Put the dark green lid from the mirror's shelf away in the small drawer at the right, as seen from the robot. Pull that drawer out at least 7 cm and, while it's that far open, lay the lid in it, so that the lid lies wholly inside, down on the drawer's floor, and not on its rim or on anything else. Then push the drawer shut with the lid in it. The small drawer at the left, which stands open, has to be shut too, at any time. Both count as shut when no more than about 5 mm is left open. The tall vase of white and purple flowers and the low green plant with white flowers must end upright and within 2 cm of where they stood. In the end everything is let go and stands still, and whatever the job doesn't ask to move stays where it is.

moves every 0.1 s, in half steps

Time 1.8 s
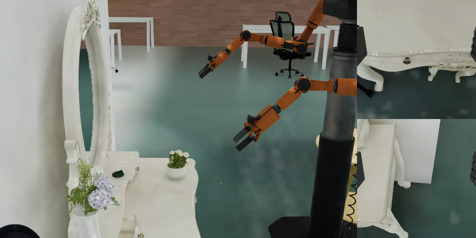C519 R523632797425566497499504600073e661592805 L547653603429571499499501600072e684595601 E500550

R504500484 L504486498500494502500 B500500501
R508498460 L510474500500486502500
R515496436 L520454496500478504500
R521494418 L524438490502470508500
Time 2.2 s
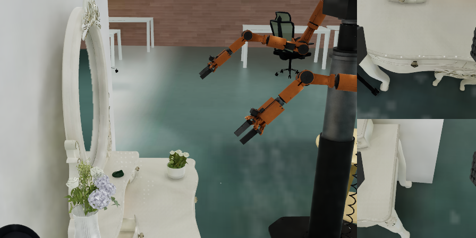C519 R524631789425566497499503600073e662593799 L549643601427568489486501599072e687595610 E500550

R525494400 L526434482500466508500
R527492390500500500500 L524432476498466508500e511494564
R527492386 L520434470500466506500e500496538
R527492386500498500500 L520436460498466504500
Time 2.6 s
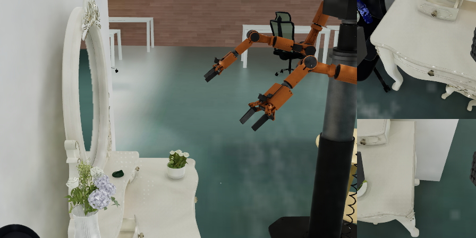C519 R529630771425566498500503600073e666593786 L554630594429564471463501593072e689594623 E500550

R529492386 L516440462498468506500
R529490386500498500500 L514446462498470506500e478500512
R529490386 L510464474498478502500e480506476
R527490388500500500500 L504476484498488500500
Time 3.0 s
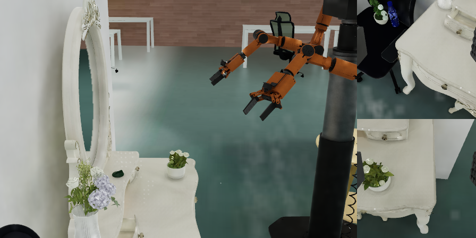C519 R536629746425567499499501600073e670591769 L558618586435561454443501582072e685594627 E500550

R527490388e502488454 L502490496
R529488386e494490468 Le498508456
R527488392502498500500 L500504504e499510438
R527488388 L498504502
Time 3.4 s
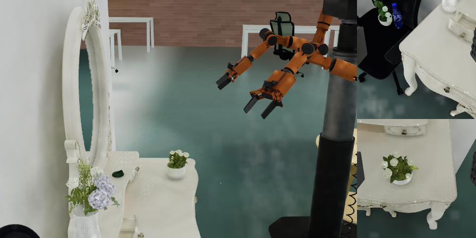C519 R541628726426567499500500600073e671588760 L558616584436560453441501581072e683595621 E500550

R527486388e486484460 L498504504
R527486388500498500500e476486472 L500504504e498504462
R523486406 L500504502e495506444
R521486414
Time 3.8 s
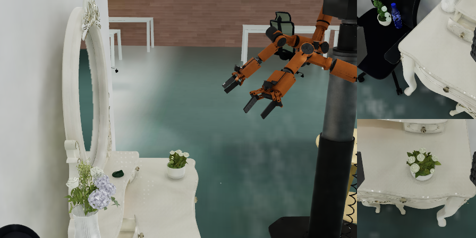C519 R547627703426567500499500600073e668584752 L558616585436560453441500581072e683595616 E500550

R517490436e472490488
R512490454e464498506
R504492478 Le496502462
R502496488 Le496502466
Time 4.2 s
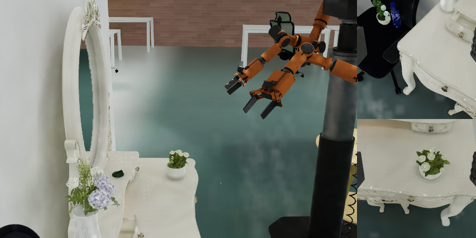C519 R548626696426567500499499600073e664583751 L558616585436560453441500581072e682596614 E500550

R502496490
R502496492
R504496492
R504496492
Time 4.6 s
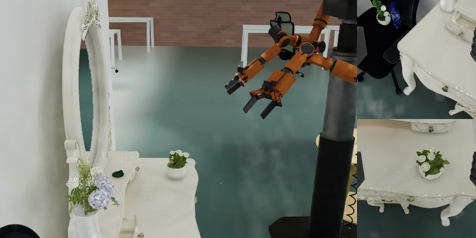C519 R548626696426567500499499600073e664583751 L558616585435560453441500581072e682596613 E500550

R502498494
R500498496
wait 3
B505499500
B510499500
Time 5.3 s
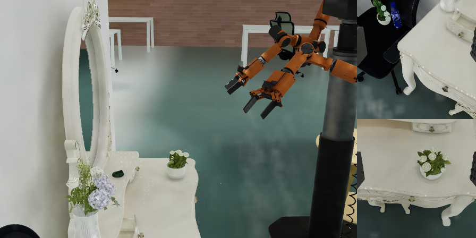C519 R548625696426567499499500600073e663583751 L558616585436561453441500581072e681596612 E500550

B515498500
B518497499
B519496499
B519496499
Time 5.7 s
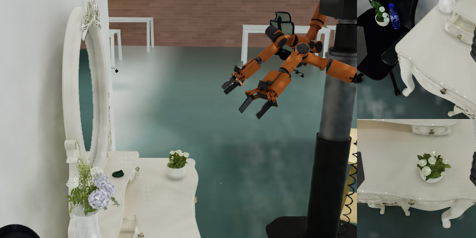C519 R544625696426567499499500600073e659583751 L553616586436560453441500581072e677596612 E500550

B519496499
B519496499
B519496500
B519496499
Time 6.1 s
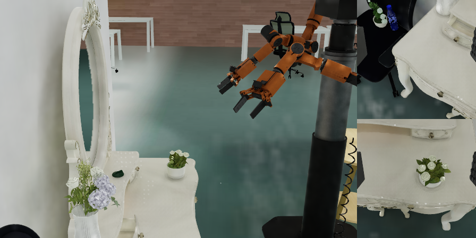C519 R539625697426567499499500600073e654583752 L549616586436560453441500581072e673596613 E500550

B519496499
B520496499
B520496499
B520496499
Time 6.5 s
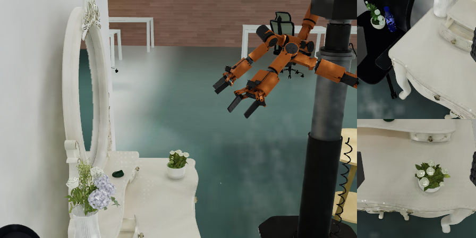C519 R534625698426567499499500600073e650583753 L543616587435560453441500581072e668596614 E500550

B519496499
B519496499
B519496499
B519496499
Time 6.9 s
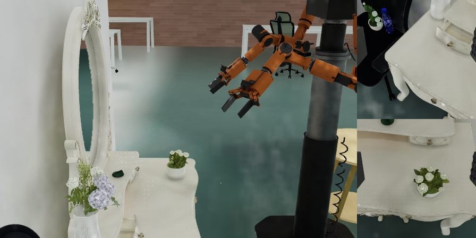C519 R529625699426567500499500600073e645583753 L538616588435560453442500581072e663596615 E500550

B519496499
B519496499
B520496499
B520497499
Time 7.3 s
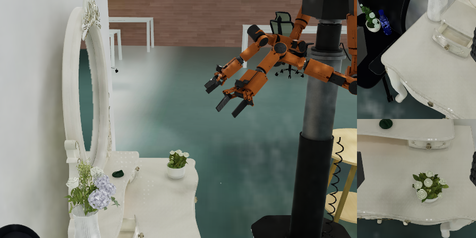C519 R524625700426567500499500600073e640583754 L533616589435560454442500581072e658596615 E500550

B520496498
B519496499
B519496499
B519496499
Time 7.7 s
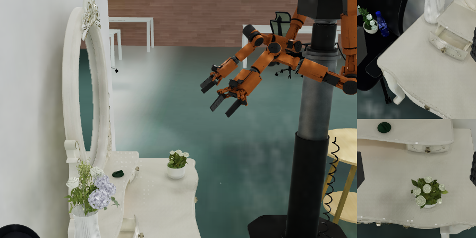C519 R519625701426567500500500600073e635583755 L528616590435560454442500581072e652596616 E500550

B519496499
B519496499
B519496499
B520496499
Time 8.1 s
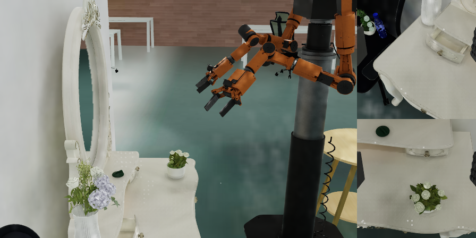C519 R515625702426567500500500600073e631583756 L523616591435560454442500581072e648596617 E500550

B520496498
B520496498
B519496499
B519496499
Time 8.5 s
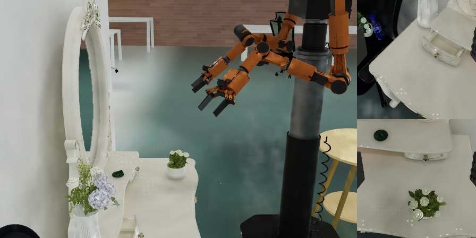C519 R510625703426567500500500600073e626583756 L518616592435560454442500582072e642596618 E500550

B519496499
B519496499
B519496499
B519497499
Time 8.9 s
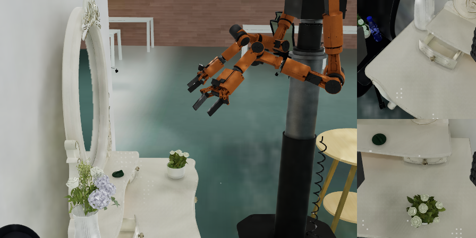C519 R505625704426567500500500600073e622583757 L514616593435560454442500582072e638596618 E500550

B520497499
B520496499
B520496499
B519496499
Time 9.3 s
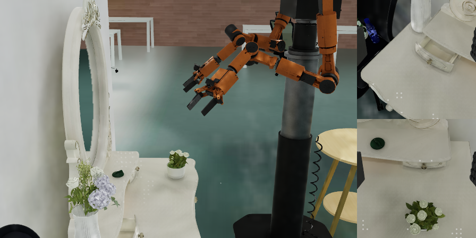C519 R500625705426567500500500600073e617583758 L509616594435560454442500582072e633596619 E500550

B519496499
B519496498
B519496498
B520496499
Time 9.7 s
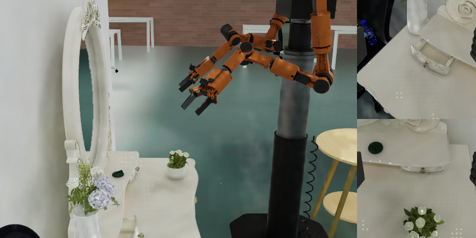C519 R495625706426567501501500600073e611583759 L503616595435560454443500582072e627596620 E500550

B520496499
B520496499
B519496499
B519496499
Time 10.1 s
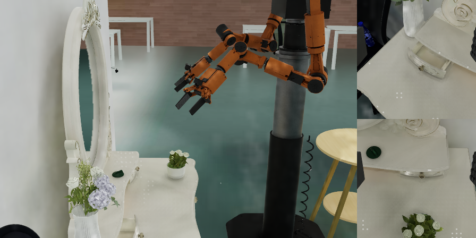C519 R490625707426567501501500600073e607583760 L498616596435560454443500582072e622596621 E500550

B519496499
B519496499
B519496499
B519496499
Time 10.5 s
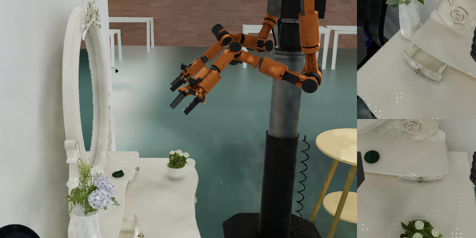C519 R485625708426567501501500600073e602583761 L493616597435560455443500582072e617596622 E500550

B519496499
B519496499
B520496498
B520496499
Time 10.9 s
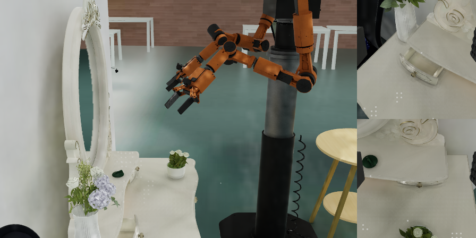C519 R480625709426567501501500600073e597583761 L488616598435560455443500582072e612596622 E500550

B520496499
B520496499
B519497499
B519497499
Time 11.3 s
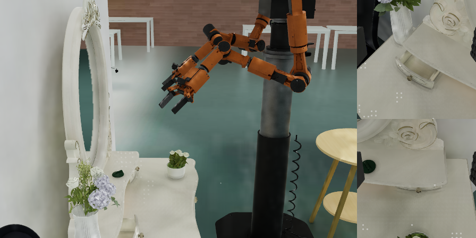C519 R475625710426567501501500600073e592583762 L482616599434560455443500582072e607596623 E500550

B519496499
B519496499
B519496498
B519496498
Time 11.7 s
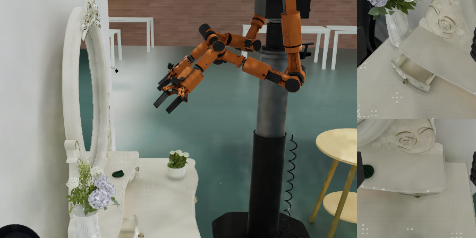C519 R471625711426567501501500600073e588583763 L477616600434560455443500582072e602596624 E500550

B519496499
B520496499
B520496499
B520496499
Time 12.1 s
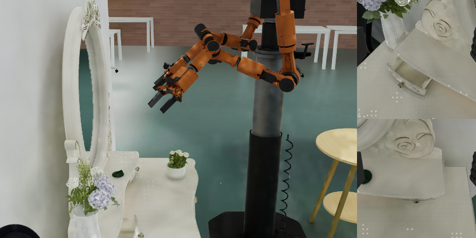C519 R466625712426567501502500600073e583583764 L472616602434560455444500583072e597596625 E500550

B519496499
B519496499
B519496498
B514497499
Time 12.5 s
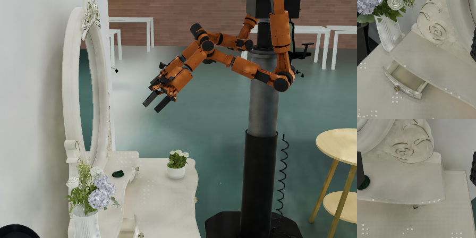C519 R461625713426567501502500600073e578583765 L467616603434561455444500583072e592596626 E500550

B510498499
B505499500
hold
hold
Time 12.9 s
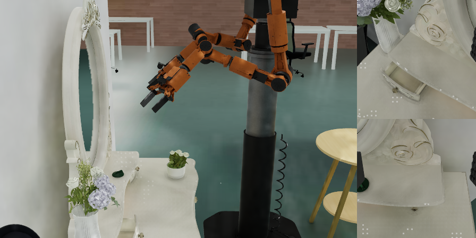C519 R460625714426567502502500600073e577584765 L466616603434561455444500583072e591596626 E500550

hold
R500514500e500512496 L500514500e502514500
R500530500e500526496 L500528500e502528500
R502536500e498534498 L500534502e502536500
R502536500e498536498 L500536502e502536500
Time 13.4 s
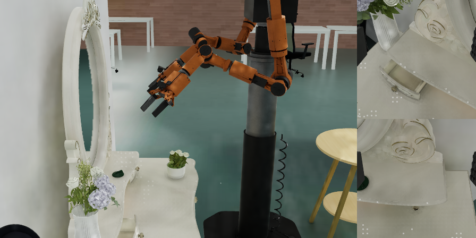C519 R460629713426567501502500600073e577587765 L466621603434561455444500583072e591600626 E500550

R500536500e496534498 L500536500e502536498
R500536500e496534498 L500534500e502536498
R500536500e498534498 L500534500e502536500
R500536500e498534496 L500536500e502538500
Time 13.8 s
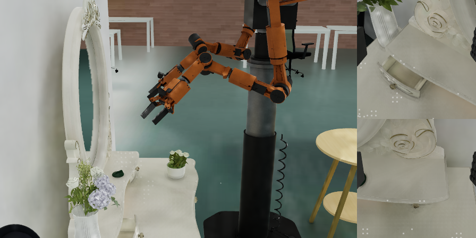C519 R460637713426567501502500600073e577595765 L466629603434561455444500583072e591608626 E500550

R500534500e498536498 L500536500e502538500
R500536500e496534498 L500536500e502536500
R500536500e498534498 L500534500e502536500
R500534500e498534498 L500534500e502536500
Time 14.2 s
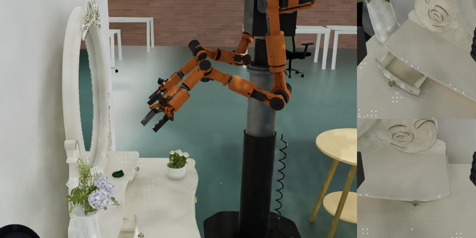C519 R460644713426567501502500600073e577602765 L466636603434561455444500583072e591615626 E500550

R500536500e498534498 L500536500e502536500
R500536500e498534498 L500536500e502536500
R500536500e498536498 L500534500e502538500
R500536502e498536498 L500534500e502538500
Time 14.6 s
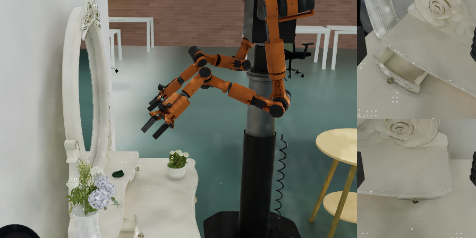C519 R460651713426567501502500600073e577609765 L466643603434561455444500583072e591622626 E500550

R500536502e498534498 L498536500e502536500
R500536500e498534498 L498536500e502536500
R500534500e496534496 L500534500e502536500
R500534500e498534498 L500534500e502536498
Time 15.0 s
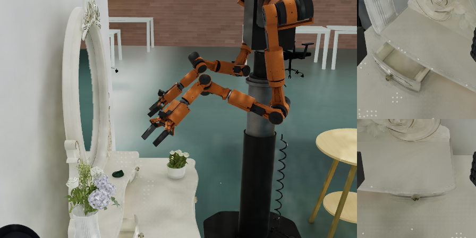C519 R460658713426567501502500600073e577616765 L466650603434561455444500583072e591629626 E500550

R500536500e498534498 L500536500e502536498
R500536500e498536498 L500536500e502538500
R500536500e498536498 L500536500e502538500
R500536500e498534498 L500536500e502536500
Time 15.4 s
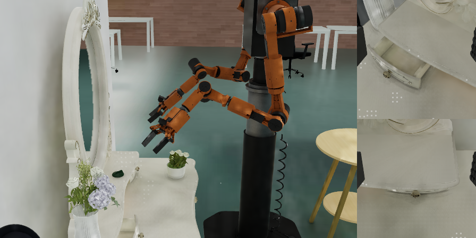C519 R460665713426567501502500600073e577623765 L466657603434561455444500583072e591636626 E500550

R500536500e498534498 L500534500e502536500
R500536500e498534498 L500534500e502536500
R500534500e498534498 L500536500e502536500
R500534500e498534498 L500536500e502536500
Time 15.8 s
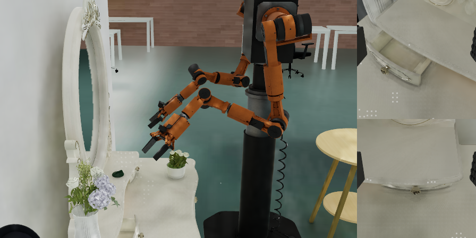C519 R460672713426567501502500600073e577630765 L466664603434561455444500583072e591643626 E500550

R500536500e498534498 L500534500e502536500
R500536500e498536498 L500534500e502536500
R500536500e498536498 L500536500e502538500
R500536500e498534498 L500536500e502536500
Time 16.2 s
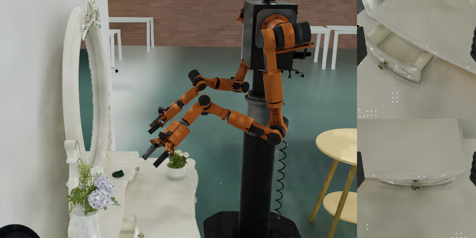C519 R460679713426567501502500600073e577637765 L466671603434561455444500583072e591650626 E500550

R500536500e498534498 L500536500e502536500
R500536500e498534498 L500536500e502536498
R500536500e498534498 L500534500e502536498
R500534502e498534498 L500534500e502536500
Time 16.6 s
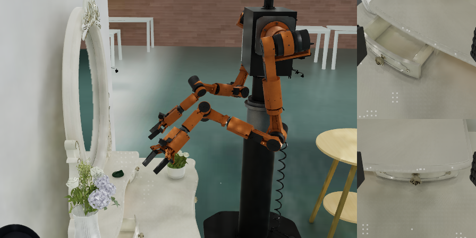C519 R460686713426567501502500600073e577644765 L466678603434561455444500583072e591657626 E500550

R500534500e498536498 L500536500e502538500
R500536500e496536498 L500536500e502538500
R500536500e498534498 L500536500e502536500
R500536500e498534498 L500536500e502536500
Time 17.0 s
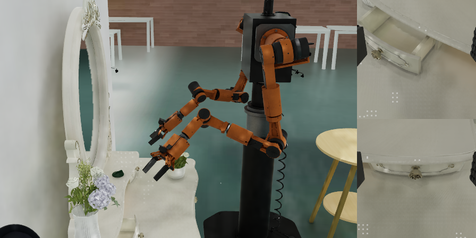C519 R460693713426567501502500600073e577650765 L466684603434561455444500583072e591663626 E500550

R500536500e498534498 L500534500e502536500
R500536500e498534498 L500534500e502536500
R500534500e496534498 L500536500e502536500
R500534500e496536498 L500536500e502536500
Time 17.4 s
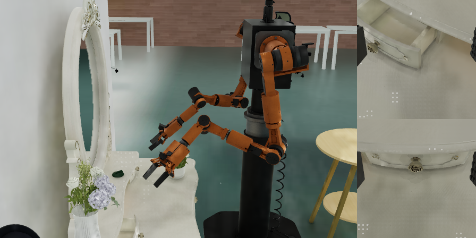C519 R460699713426567501502500600073e577657765 L466691603434561455444500583072e591670626 E500550

R500536502e498534498 L500536500e502536500
R500524502e498522498 L500524500e502524498
R500512500e498510496 L500510500e502512498
R500506500e498506496 L500506500e500510500
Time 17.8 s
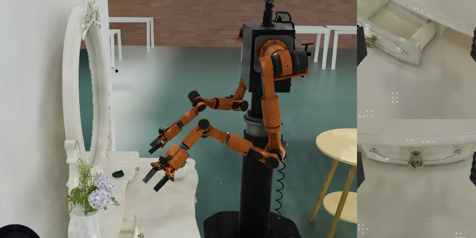C519 R460704713426567501502500600073e577662765 L466695603434561455444500583072e591674626 E500550

R500506500e496508496 L500506500e500512500
R500508500e496508498 L500508500e502510500
R500506500e496506498 L500506500e502508500
R500506500e498508496 L500506500e500510500
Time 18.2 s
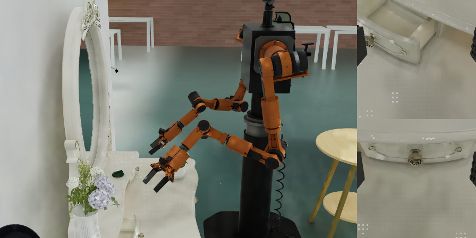C519 R460705713426567501502500600073e577663765 L466697603434561455444500583072e591675626 E500550

R500506500e498510496 L500506500e500512500
R500506500e496508496 L500506500e502510500
R500506500e498506496 L500506500e502508500
R500506500e498508496 L500506500e502510500
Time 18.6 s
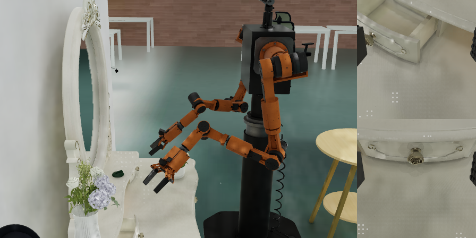C519 R460706713426567501502500600073e577664765 L466698603434561455444500583072e591676626 E500550

R500506500e496510496 L500506500e500512500
R500506500e496508498 L500508500e502510500
R500506500e498506496 L500506500e502508500
R500506500e498508496 L500506500e500510500
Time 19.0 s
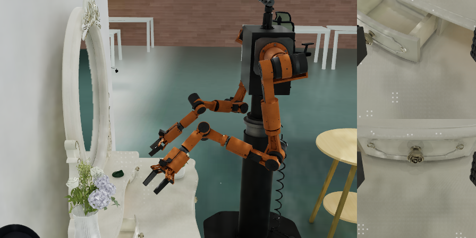C519 R460707713426567501502500600073e577665765 L466699603434561455444500583072e591677626 E500550

R500506500e498510496 L500506498e500512500
R498506500e496508498 L500508500e502510500
R500506500e496506498 L500506500e502508500
R500504500e498506496 Le500508500
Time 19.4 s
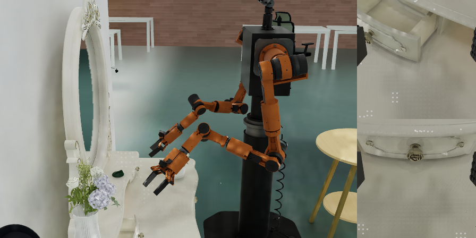C519 R460708713426567501502500600073e576665765 L466699603434561455444500583072e591678626 E500550

Re498506496 Le500508500
Re498506496 Le500508500
Re498506496 Le500508500
Re498506496 Le500508500
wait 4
R494514500502502494495 L500514492500500500495
R486526500502502488495 L500528486500500500495
R480532498500500484493e436488511 L503548474500502498493
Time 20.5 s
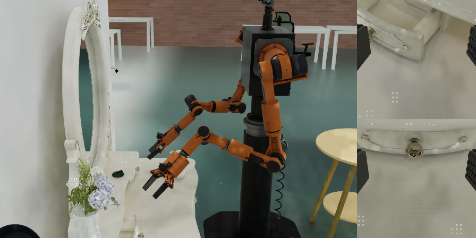C519 R458712713430572502503499600068e572663764 L465703601434561456444500583067e592678623 E500550

R476540498500500480493e422484518 L503564464502502496493
R470540503502500480493 L503570460502500494493
R474540501500502482493 L503572458502502496493
R476538499500502482493 L499562462502502498493
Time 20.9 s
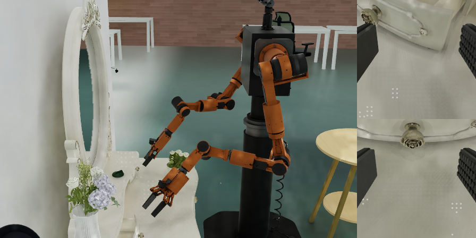C519 R453722714442581503503498600057e558658765 L466718593435563457445500583057e595677616 E500550

R474536499500500480493e424460504 L497550466500500498493
R476526497500500488493e436470509 L491538474500500498493
R476516503502500496493 L485532476500500500493
R482518500500500498495 L478520484500500500493
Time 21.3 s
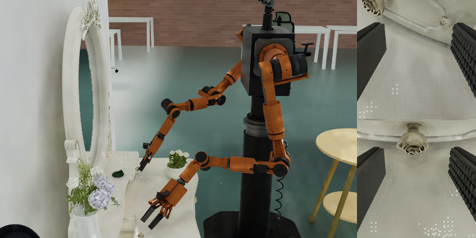C519 R448728714449586503503498600046e547652765 L464727587436564457445500583047e594677612 E500550

R482516498 L476508493500500500493
R484514500 L474502495500502502493
R484512500e476488506 L474502497498502500493
R490506500e480494508 L468500497498506502493
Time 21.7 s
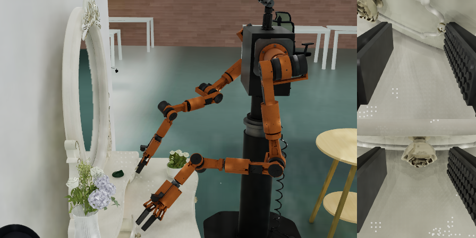C519 R445730713449586503503499600045e543649765 L458727587435564459447500584037e589677610 E500550

R496500502 L464498499498510504493
R500502500500500500495 L464500497496510504493
R500502500500500500495 L462500497496510506493
R500500500500500500493 L464500497498510506493
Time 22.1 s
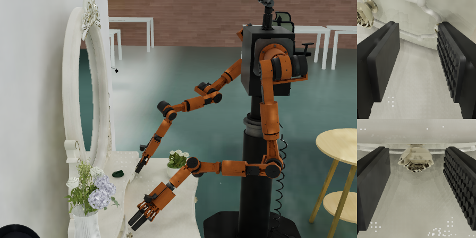C519 R445730713449586503503499600040e542649765 L450727587429560463453500589027e585676606 E500550

R500502500500500500493 L464500497498512504493
R500502500500500500493 L472498497498508502493
R500500500500500500493e488500510 L480498496498502502493
R500500500500500500493e488500512 L482500498500500500493
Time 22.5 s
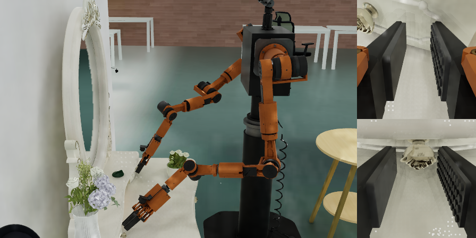C519 R445730713449586503504499600029e541649766 L444727586427559466457500591017e582675603 E500550

R498500502502500500493 L484502498500500500493
R500502500500500500493 L492500500500500500494
R500502500500500500493 L500500500500500500495
R502502500500500500495 L500500498498500500495
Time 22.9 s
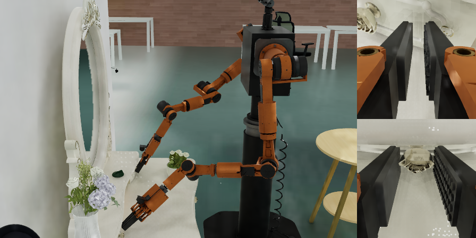C519 R445730713449586503503499600025e541649766 L443727586427559465457500590008e580675603 E500550

R500502500500500500495 L500502500500500500495
R500502500500500500506
hold
hold
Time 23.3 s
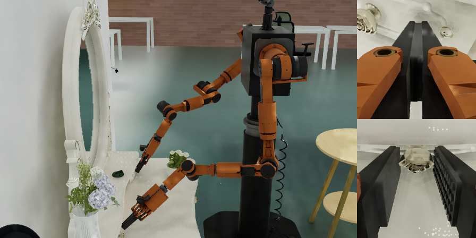C519 R445730713449586503503499600025e541649766 L443727586427559465457500590000e580675603 E500550

hold
R510502500500500496500 L496502500
R518502500500500492500 L490500500
R526502499500500488500 L492500500
R532502499500500486500
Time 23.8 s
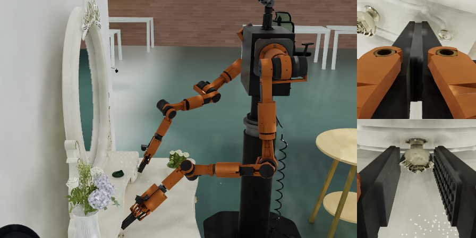C519 R449730713455589503503498600025e541648766 L442727586427559465457500590000e580674603 E500550

R534502499500500486500 L510494512500502498500
R534500499500500486500 L520486524502506496500
R534500499500500486500 L527464535506512490540
R534502499500500486500e488496506 L531446539506518484540
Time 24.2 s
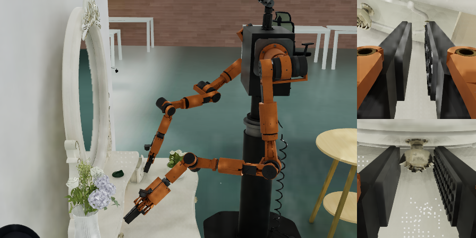C519 R457730713465593503503498600025e540648766 L446721591429564472464501593019e580673599 E500550

R536502499500502486500e486496508 L523432548508524480540
R534502499500502486500 L517424558508526476540
R532502499500500486500 L499440574506524478530
R532500499500500486500 L484458590504522480517
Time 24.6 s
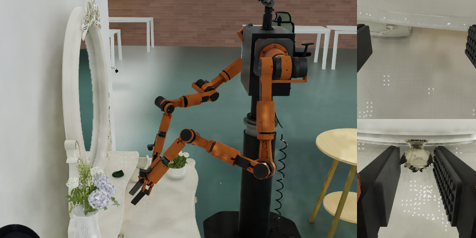C519 R464730713474597503503498600025e538647767 L448708605437576487482502598068e569668590 E500550

R524500500500500490500 L472476601502518482505
R514502500500500494500 L464488607500518484500e409488554
R512502500500500494500 L462492609500518484500
R512502500500500494500 L460492609502518484500
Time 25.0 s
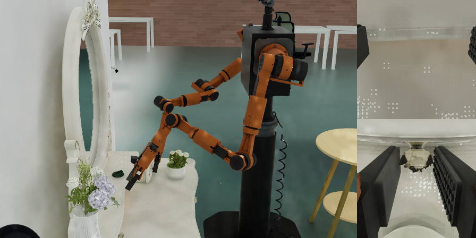C519 R467730713480598503503498600025e538646766 L441705628447584495496503600070e550664600 E500550

R508502500 L460492609502518482500
L462490609502518482500
Re492502510 L462490611502518484500
Re490502512 L462490609500518484500
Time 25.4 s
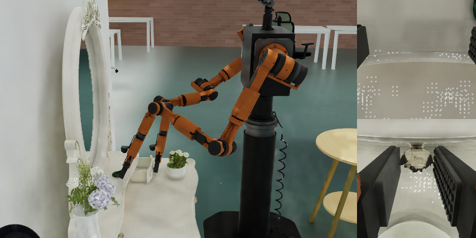C519 R468730713481598503503498600025e537645767 L434705648457590501508502600070e533657612 E500550

L466490597500516486500
L470490585502514488500
L477494560502510490500
L487496540500506494500
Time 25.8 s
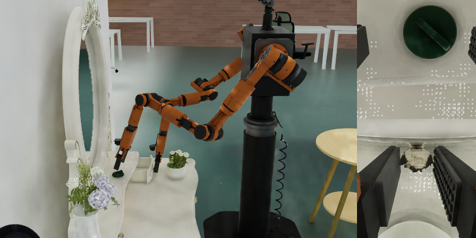C519 R468730713481598502503498600025e537645767 L428703666467594506519501598070e520646624 E500550

L492498520
L498500506
hold
hold
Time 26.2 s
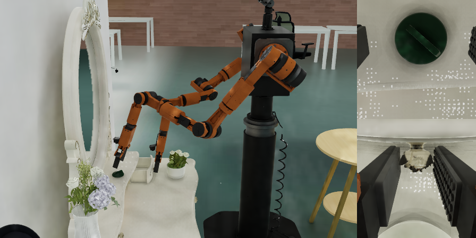C519 R468730713481598502503498600025e537645767 L427703669468594506520501598070e519644626 E500550

hold
hold
R498500500500500500521 L500514502500500494500
R500500500500500500521 L500528502498500490500
R500502500500498500515 L498534504498500488500
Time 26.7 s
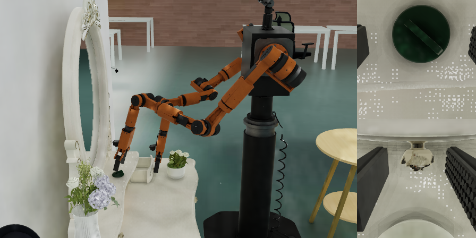C519 R468730713481598502504499600043e537645767 L428707669473596504520501598070e517642628 E500550

L498538504498500486500
R502486500 L498532504498500492500
R504474500 L498526504
R506458508 L498520502e498500490
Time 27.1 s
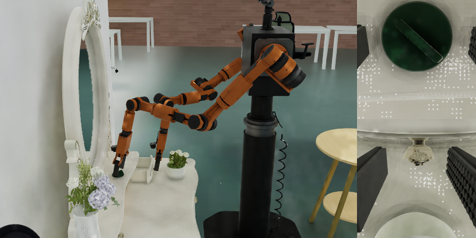C519 R469725713481598502503498600044e536646769 L427714670478597504521501598070e515638631 E500550

R508444516 L500520500e496498488
R505462554 L500512498
R502486588e498540582
R502498604e500540592 L500500500500498500495
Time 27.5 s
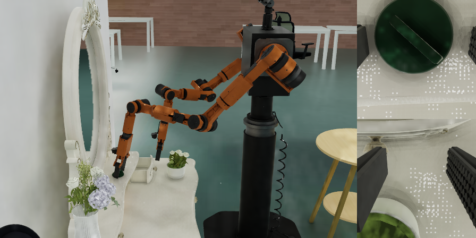C519 R470718725481598502503499600044e536651780 L428716670478597504520501598070e514638630 E500550

R502498604 L500500500500498500495
R502500602 L500502500500500500495
R500500600 L500502500500500500493
R502500584 L500500500500500500493
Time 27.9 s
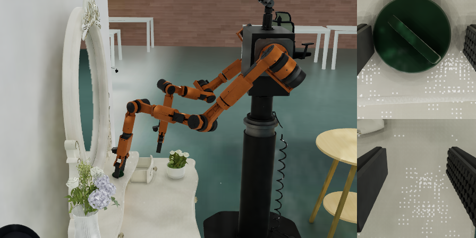C519 R470717746481598502503498600044e538657797 L428715670478597504520500598062e514638630 E500550

R501500572 L500502500502500500493e494496488
R501500550 L498502500500500500493e494494488
R501500534 L498500498500500500493
R500502514 L498500500500498500493
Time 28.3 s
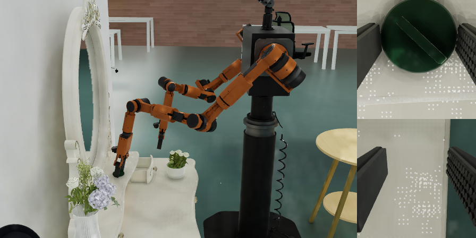C519 R471717756481598502503498600044e539659804 L428715671478597505521500598054e513637629 E500550

R498502504 L498502498500498500493
L500502498500500500495
L500504498500500500495
L500504498500500500506
hold
L502486500
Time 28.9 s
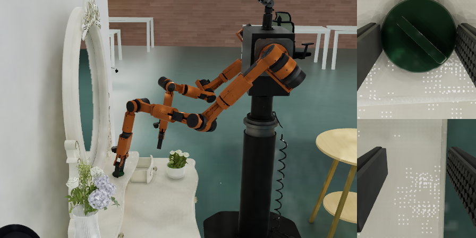C519 R471717756481598503503498600044e539659805 L427715671478597505521499598054e513637629 E500550

L504472504
L512468520
L523468536
L537486559
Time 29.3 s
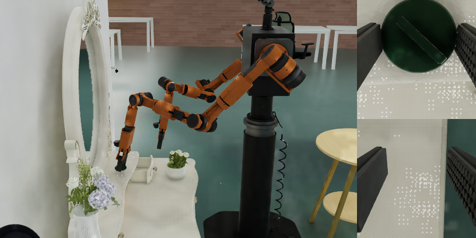C519 R471717756481598503503498600044e539659805 L431708675478597504519500598054e514637630 E500550

L549502577
L556506585
L556504587
L556506585e509506534
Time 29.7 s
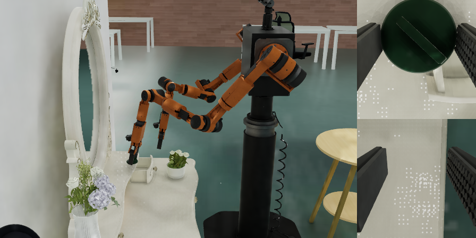C519 R471717756481598503503498600044e539659805 L443709693478597504519500598054e518641639 E500550

L552506581e507502532
L541508565
L535512555
L525510538
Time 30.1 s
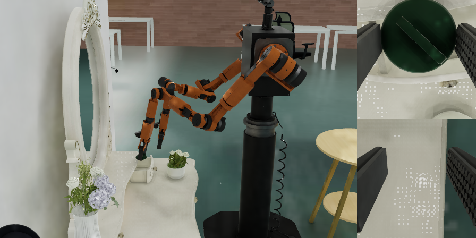C519 R471717756481598503503498600044e539659805 L451711707478597505520500598054e520642646 E500550

L516508524
L508504512
L502502504e494496496
Le494496494
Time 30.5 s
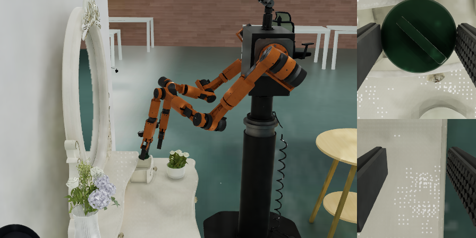C519 R471717756481598503503498600044e539659805 L453711710478598505520500598054e521642648 E500550

hold
hold
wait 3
L504512502
L506522506
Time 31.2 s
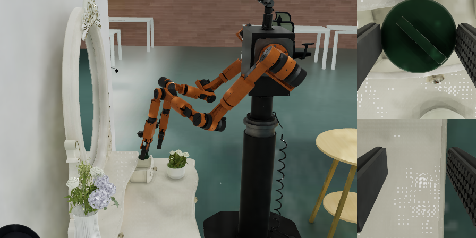C519 R471717756481598503503498600044e539659805 L453713710478597505520500598054e521642647 E500550

L504530504
L502536502
L500540502
L500544502
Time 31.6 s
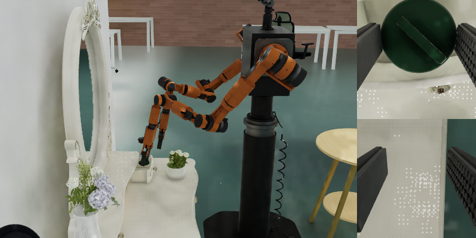C519 R471717756481598503503498600044e539659805 L453721710478597504520500598054e522644648 E500550

L496548500
L494550500
L494546500
L494544502
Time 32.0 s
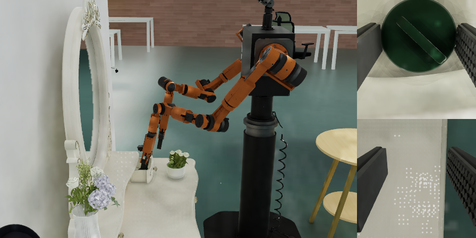C519 R471717756481598503503498600044e539659805 L452730710478598504520500598054e523644650 E500550

L498534500
L500522500
L500512500
hold
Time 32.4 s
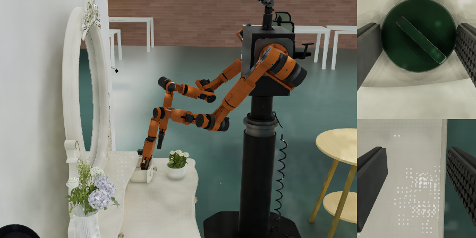C519 R471717756481598503503498600044e539659805 L452735710478598504520500598054e524644651 E500550

L500502502500500500514
L500502502500500500514
L500500500500500500511
hold
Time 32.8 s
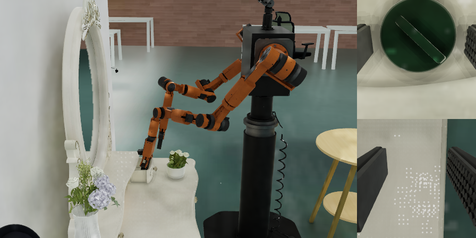C519 R471717756481598503503498600044e539659805 L452735710478598504520500598065e524644651 E500550

hold
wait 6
L500486500
L502472502
L504450500
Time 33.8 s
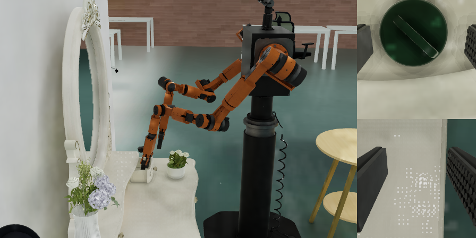C519 R471717756481598503503498600044e539659805 L453732711478598505520500598065e524644651 E500550

L504430498
L504418500
L506412500
L506420476
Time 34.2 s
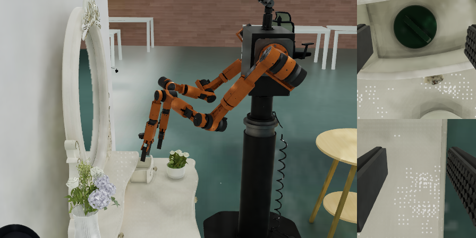C519 R471717756481598503503498600044e539659804 L454712710478597505520500598065e521643647 E500550

L503428452
R500502484 L498454422
R499504468 L496478402
R499504440 L498486392
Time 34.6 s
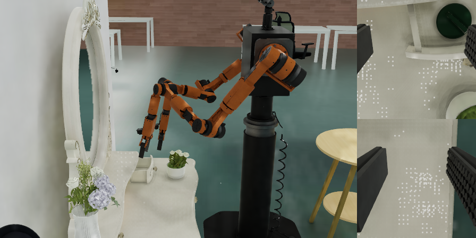C519 R471718751482598502504499600044e539658800 L453702693478597505520500598065e520645633 E500550

R498504420 L498486394
R500504400 L498486396
R498504390 L498486396
R497504388 L498488410
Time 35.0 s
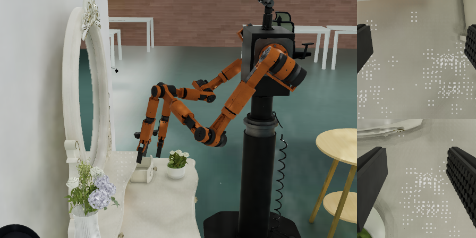C519 R470719730482598502504499600044e536653784 L453699671478597505520500598065e521647617 E500550

R497504388 L498490424
R496516410 L499492446
R494528432 L499496466
R493538466 L502500484e508508496
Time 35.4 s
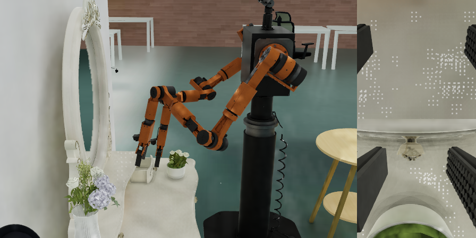C519 R469724713482598502503499600044e535646770 L453697661478597504520500598065e523647609 E500550

R494542490 L502502496e506508504
R494536502
R496526500
R498512500
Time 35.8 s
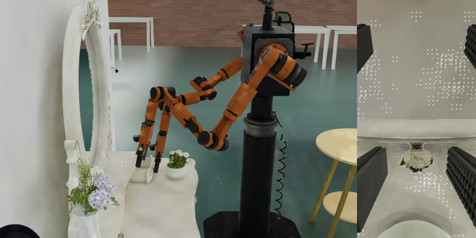C519 R468730713482598502504498600044e536645768 L453697660478598504520500598065e523647609 E500550

hold
R500502500500500500495
R500502500500500500495
R500500500500500500493
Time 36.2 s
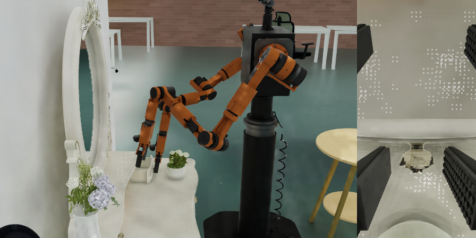C519 R468730713482598502504498600039e536645768 L453697660478598504520500598065e523647609 E500550

R500502500500500500493
R500502500500500500493
R500500500500500500493
R500502500500500500493
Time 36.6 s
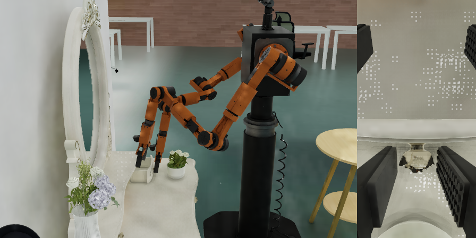C519 R468730713481598502504498600028e536645768 L453697660478598504520500598065e523647609 E500550

R500502500500500500493
R500500500500500500493
R500502500500500500493
R500502500500500500495
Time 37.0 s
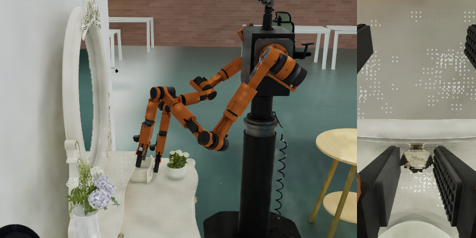C519 R468730713481598502504498600025e536645768 L453697660478598504520500598065e523647609 E500550

R500500500500500500495
R500500500500500500506
hold
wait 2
R490502500500500506500
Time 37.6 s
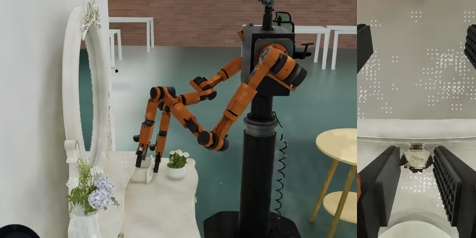C519 R468730713481598502504498600025e536645768 L453697660478598504520500598065e523647609 E500550

R480502500500500510500
R466500501500500514500
R456500501500500520500
R448500501500502524500
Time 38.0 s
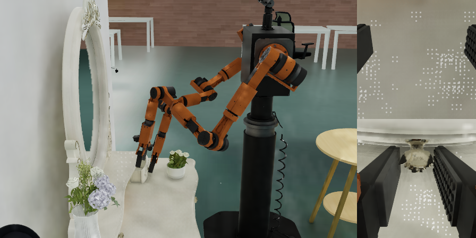C519 R461730713471596503503498600025e536646769 L453697660478598504520500598065e523647609 E500550

R444502501498502524500
R446502501498500522500
R450500503500500522500
R464500501500500516500
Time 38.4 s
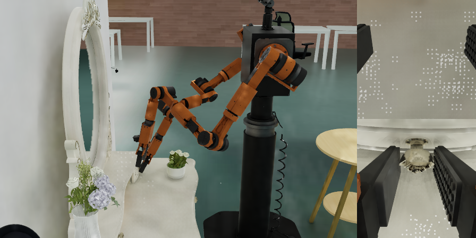C519 R449730713454589503503498600025e537648770 L453697660478598504520500598065e523647609 E500550

R478502500500500508500
R482500500500502506500
R484500500500502506500
R492500500
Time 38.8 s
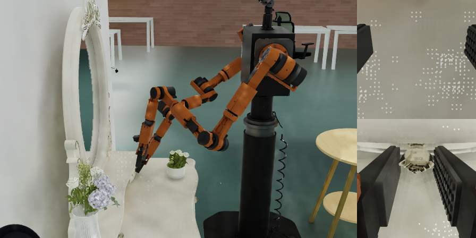C519 R445730713449586503503498600025e537647770 L453697660478598504520500598065e523647609 E500550

hold
hold
hold
R500502500498502500520
R500502500498502500520
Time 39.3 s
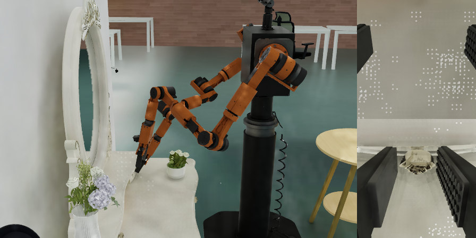C519 R445730713449586503504499600036e537647769 L453697660478598504520500598065e523647609 E500550

R498502500502498500514
hold
hold
hold
hold
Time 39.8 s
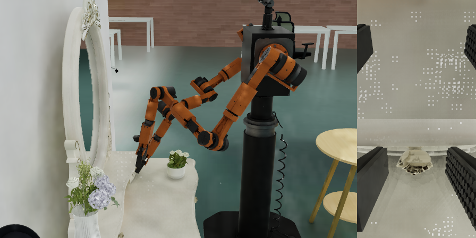C519 R445730714449586503504499600043e537647769 L453697660478598504520500598065e523647609 E500550

R508488500500500500530
R516476500500500500530
R526460499500500500520
R536446501
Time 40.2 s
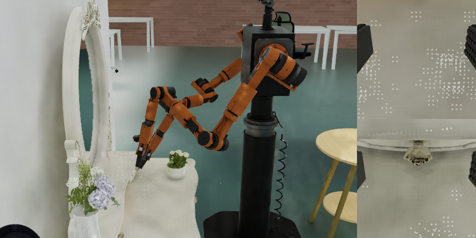C519 R448724713449586503503498600072e538649772 L453697660478598504520500598065e523647609 E500550

R538444499
R534448501
R524464502
R516478500
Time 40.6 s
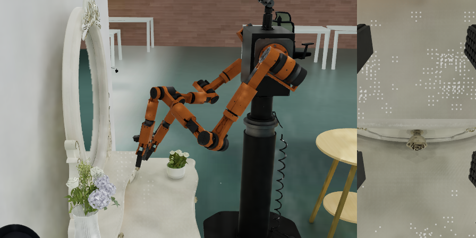C519 R455713712449586503503498600072e539652775 L453697660478598504520500598065e523647609 E500550

R508492500
Re492498508
Re492498508
hold
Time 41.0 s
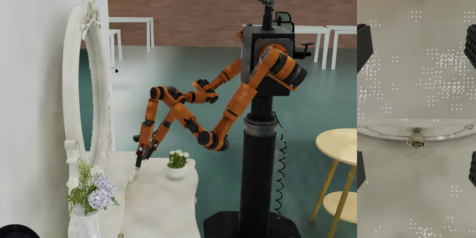C519 R456712712449586503503499600072e539652775 L453697660478598504520500598065e523647609 E500550

hold
hold
hold
hold
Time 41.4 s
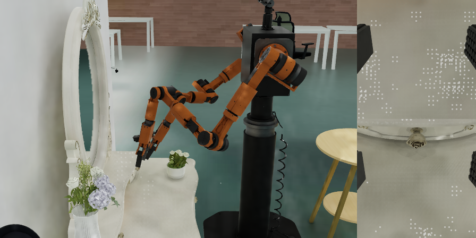C519 R456712712449586503503499600072e539652775 L453697660478598504520500598065e523647609 E500550

hold
hold
hold
hold
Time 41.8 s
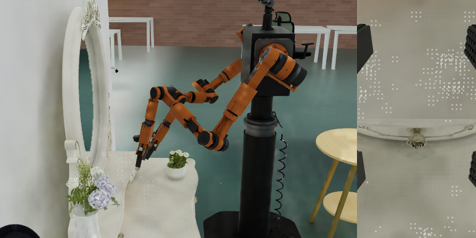C519 R456712712449586503503499600072e538652775 L453697660478598504520500598065e523647609 E500550

hold
hold
hold
hold
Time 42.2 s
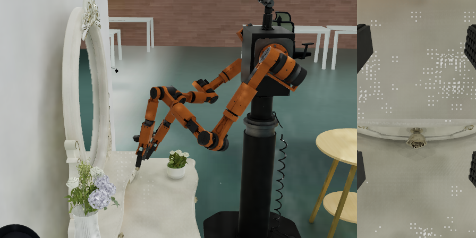C519 R456712712449586503503499600072e538652775 L453697660478598504520500598065e523647609 E500550

done
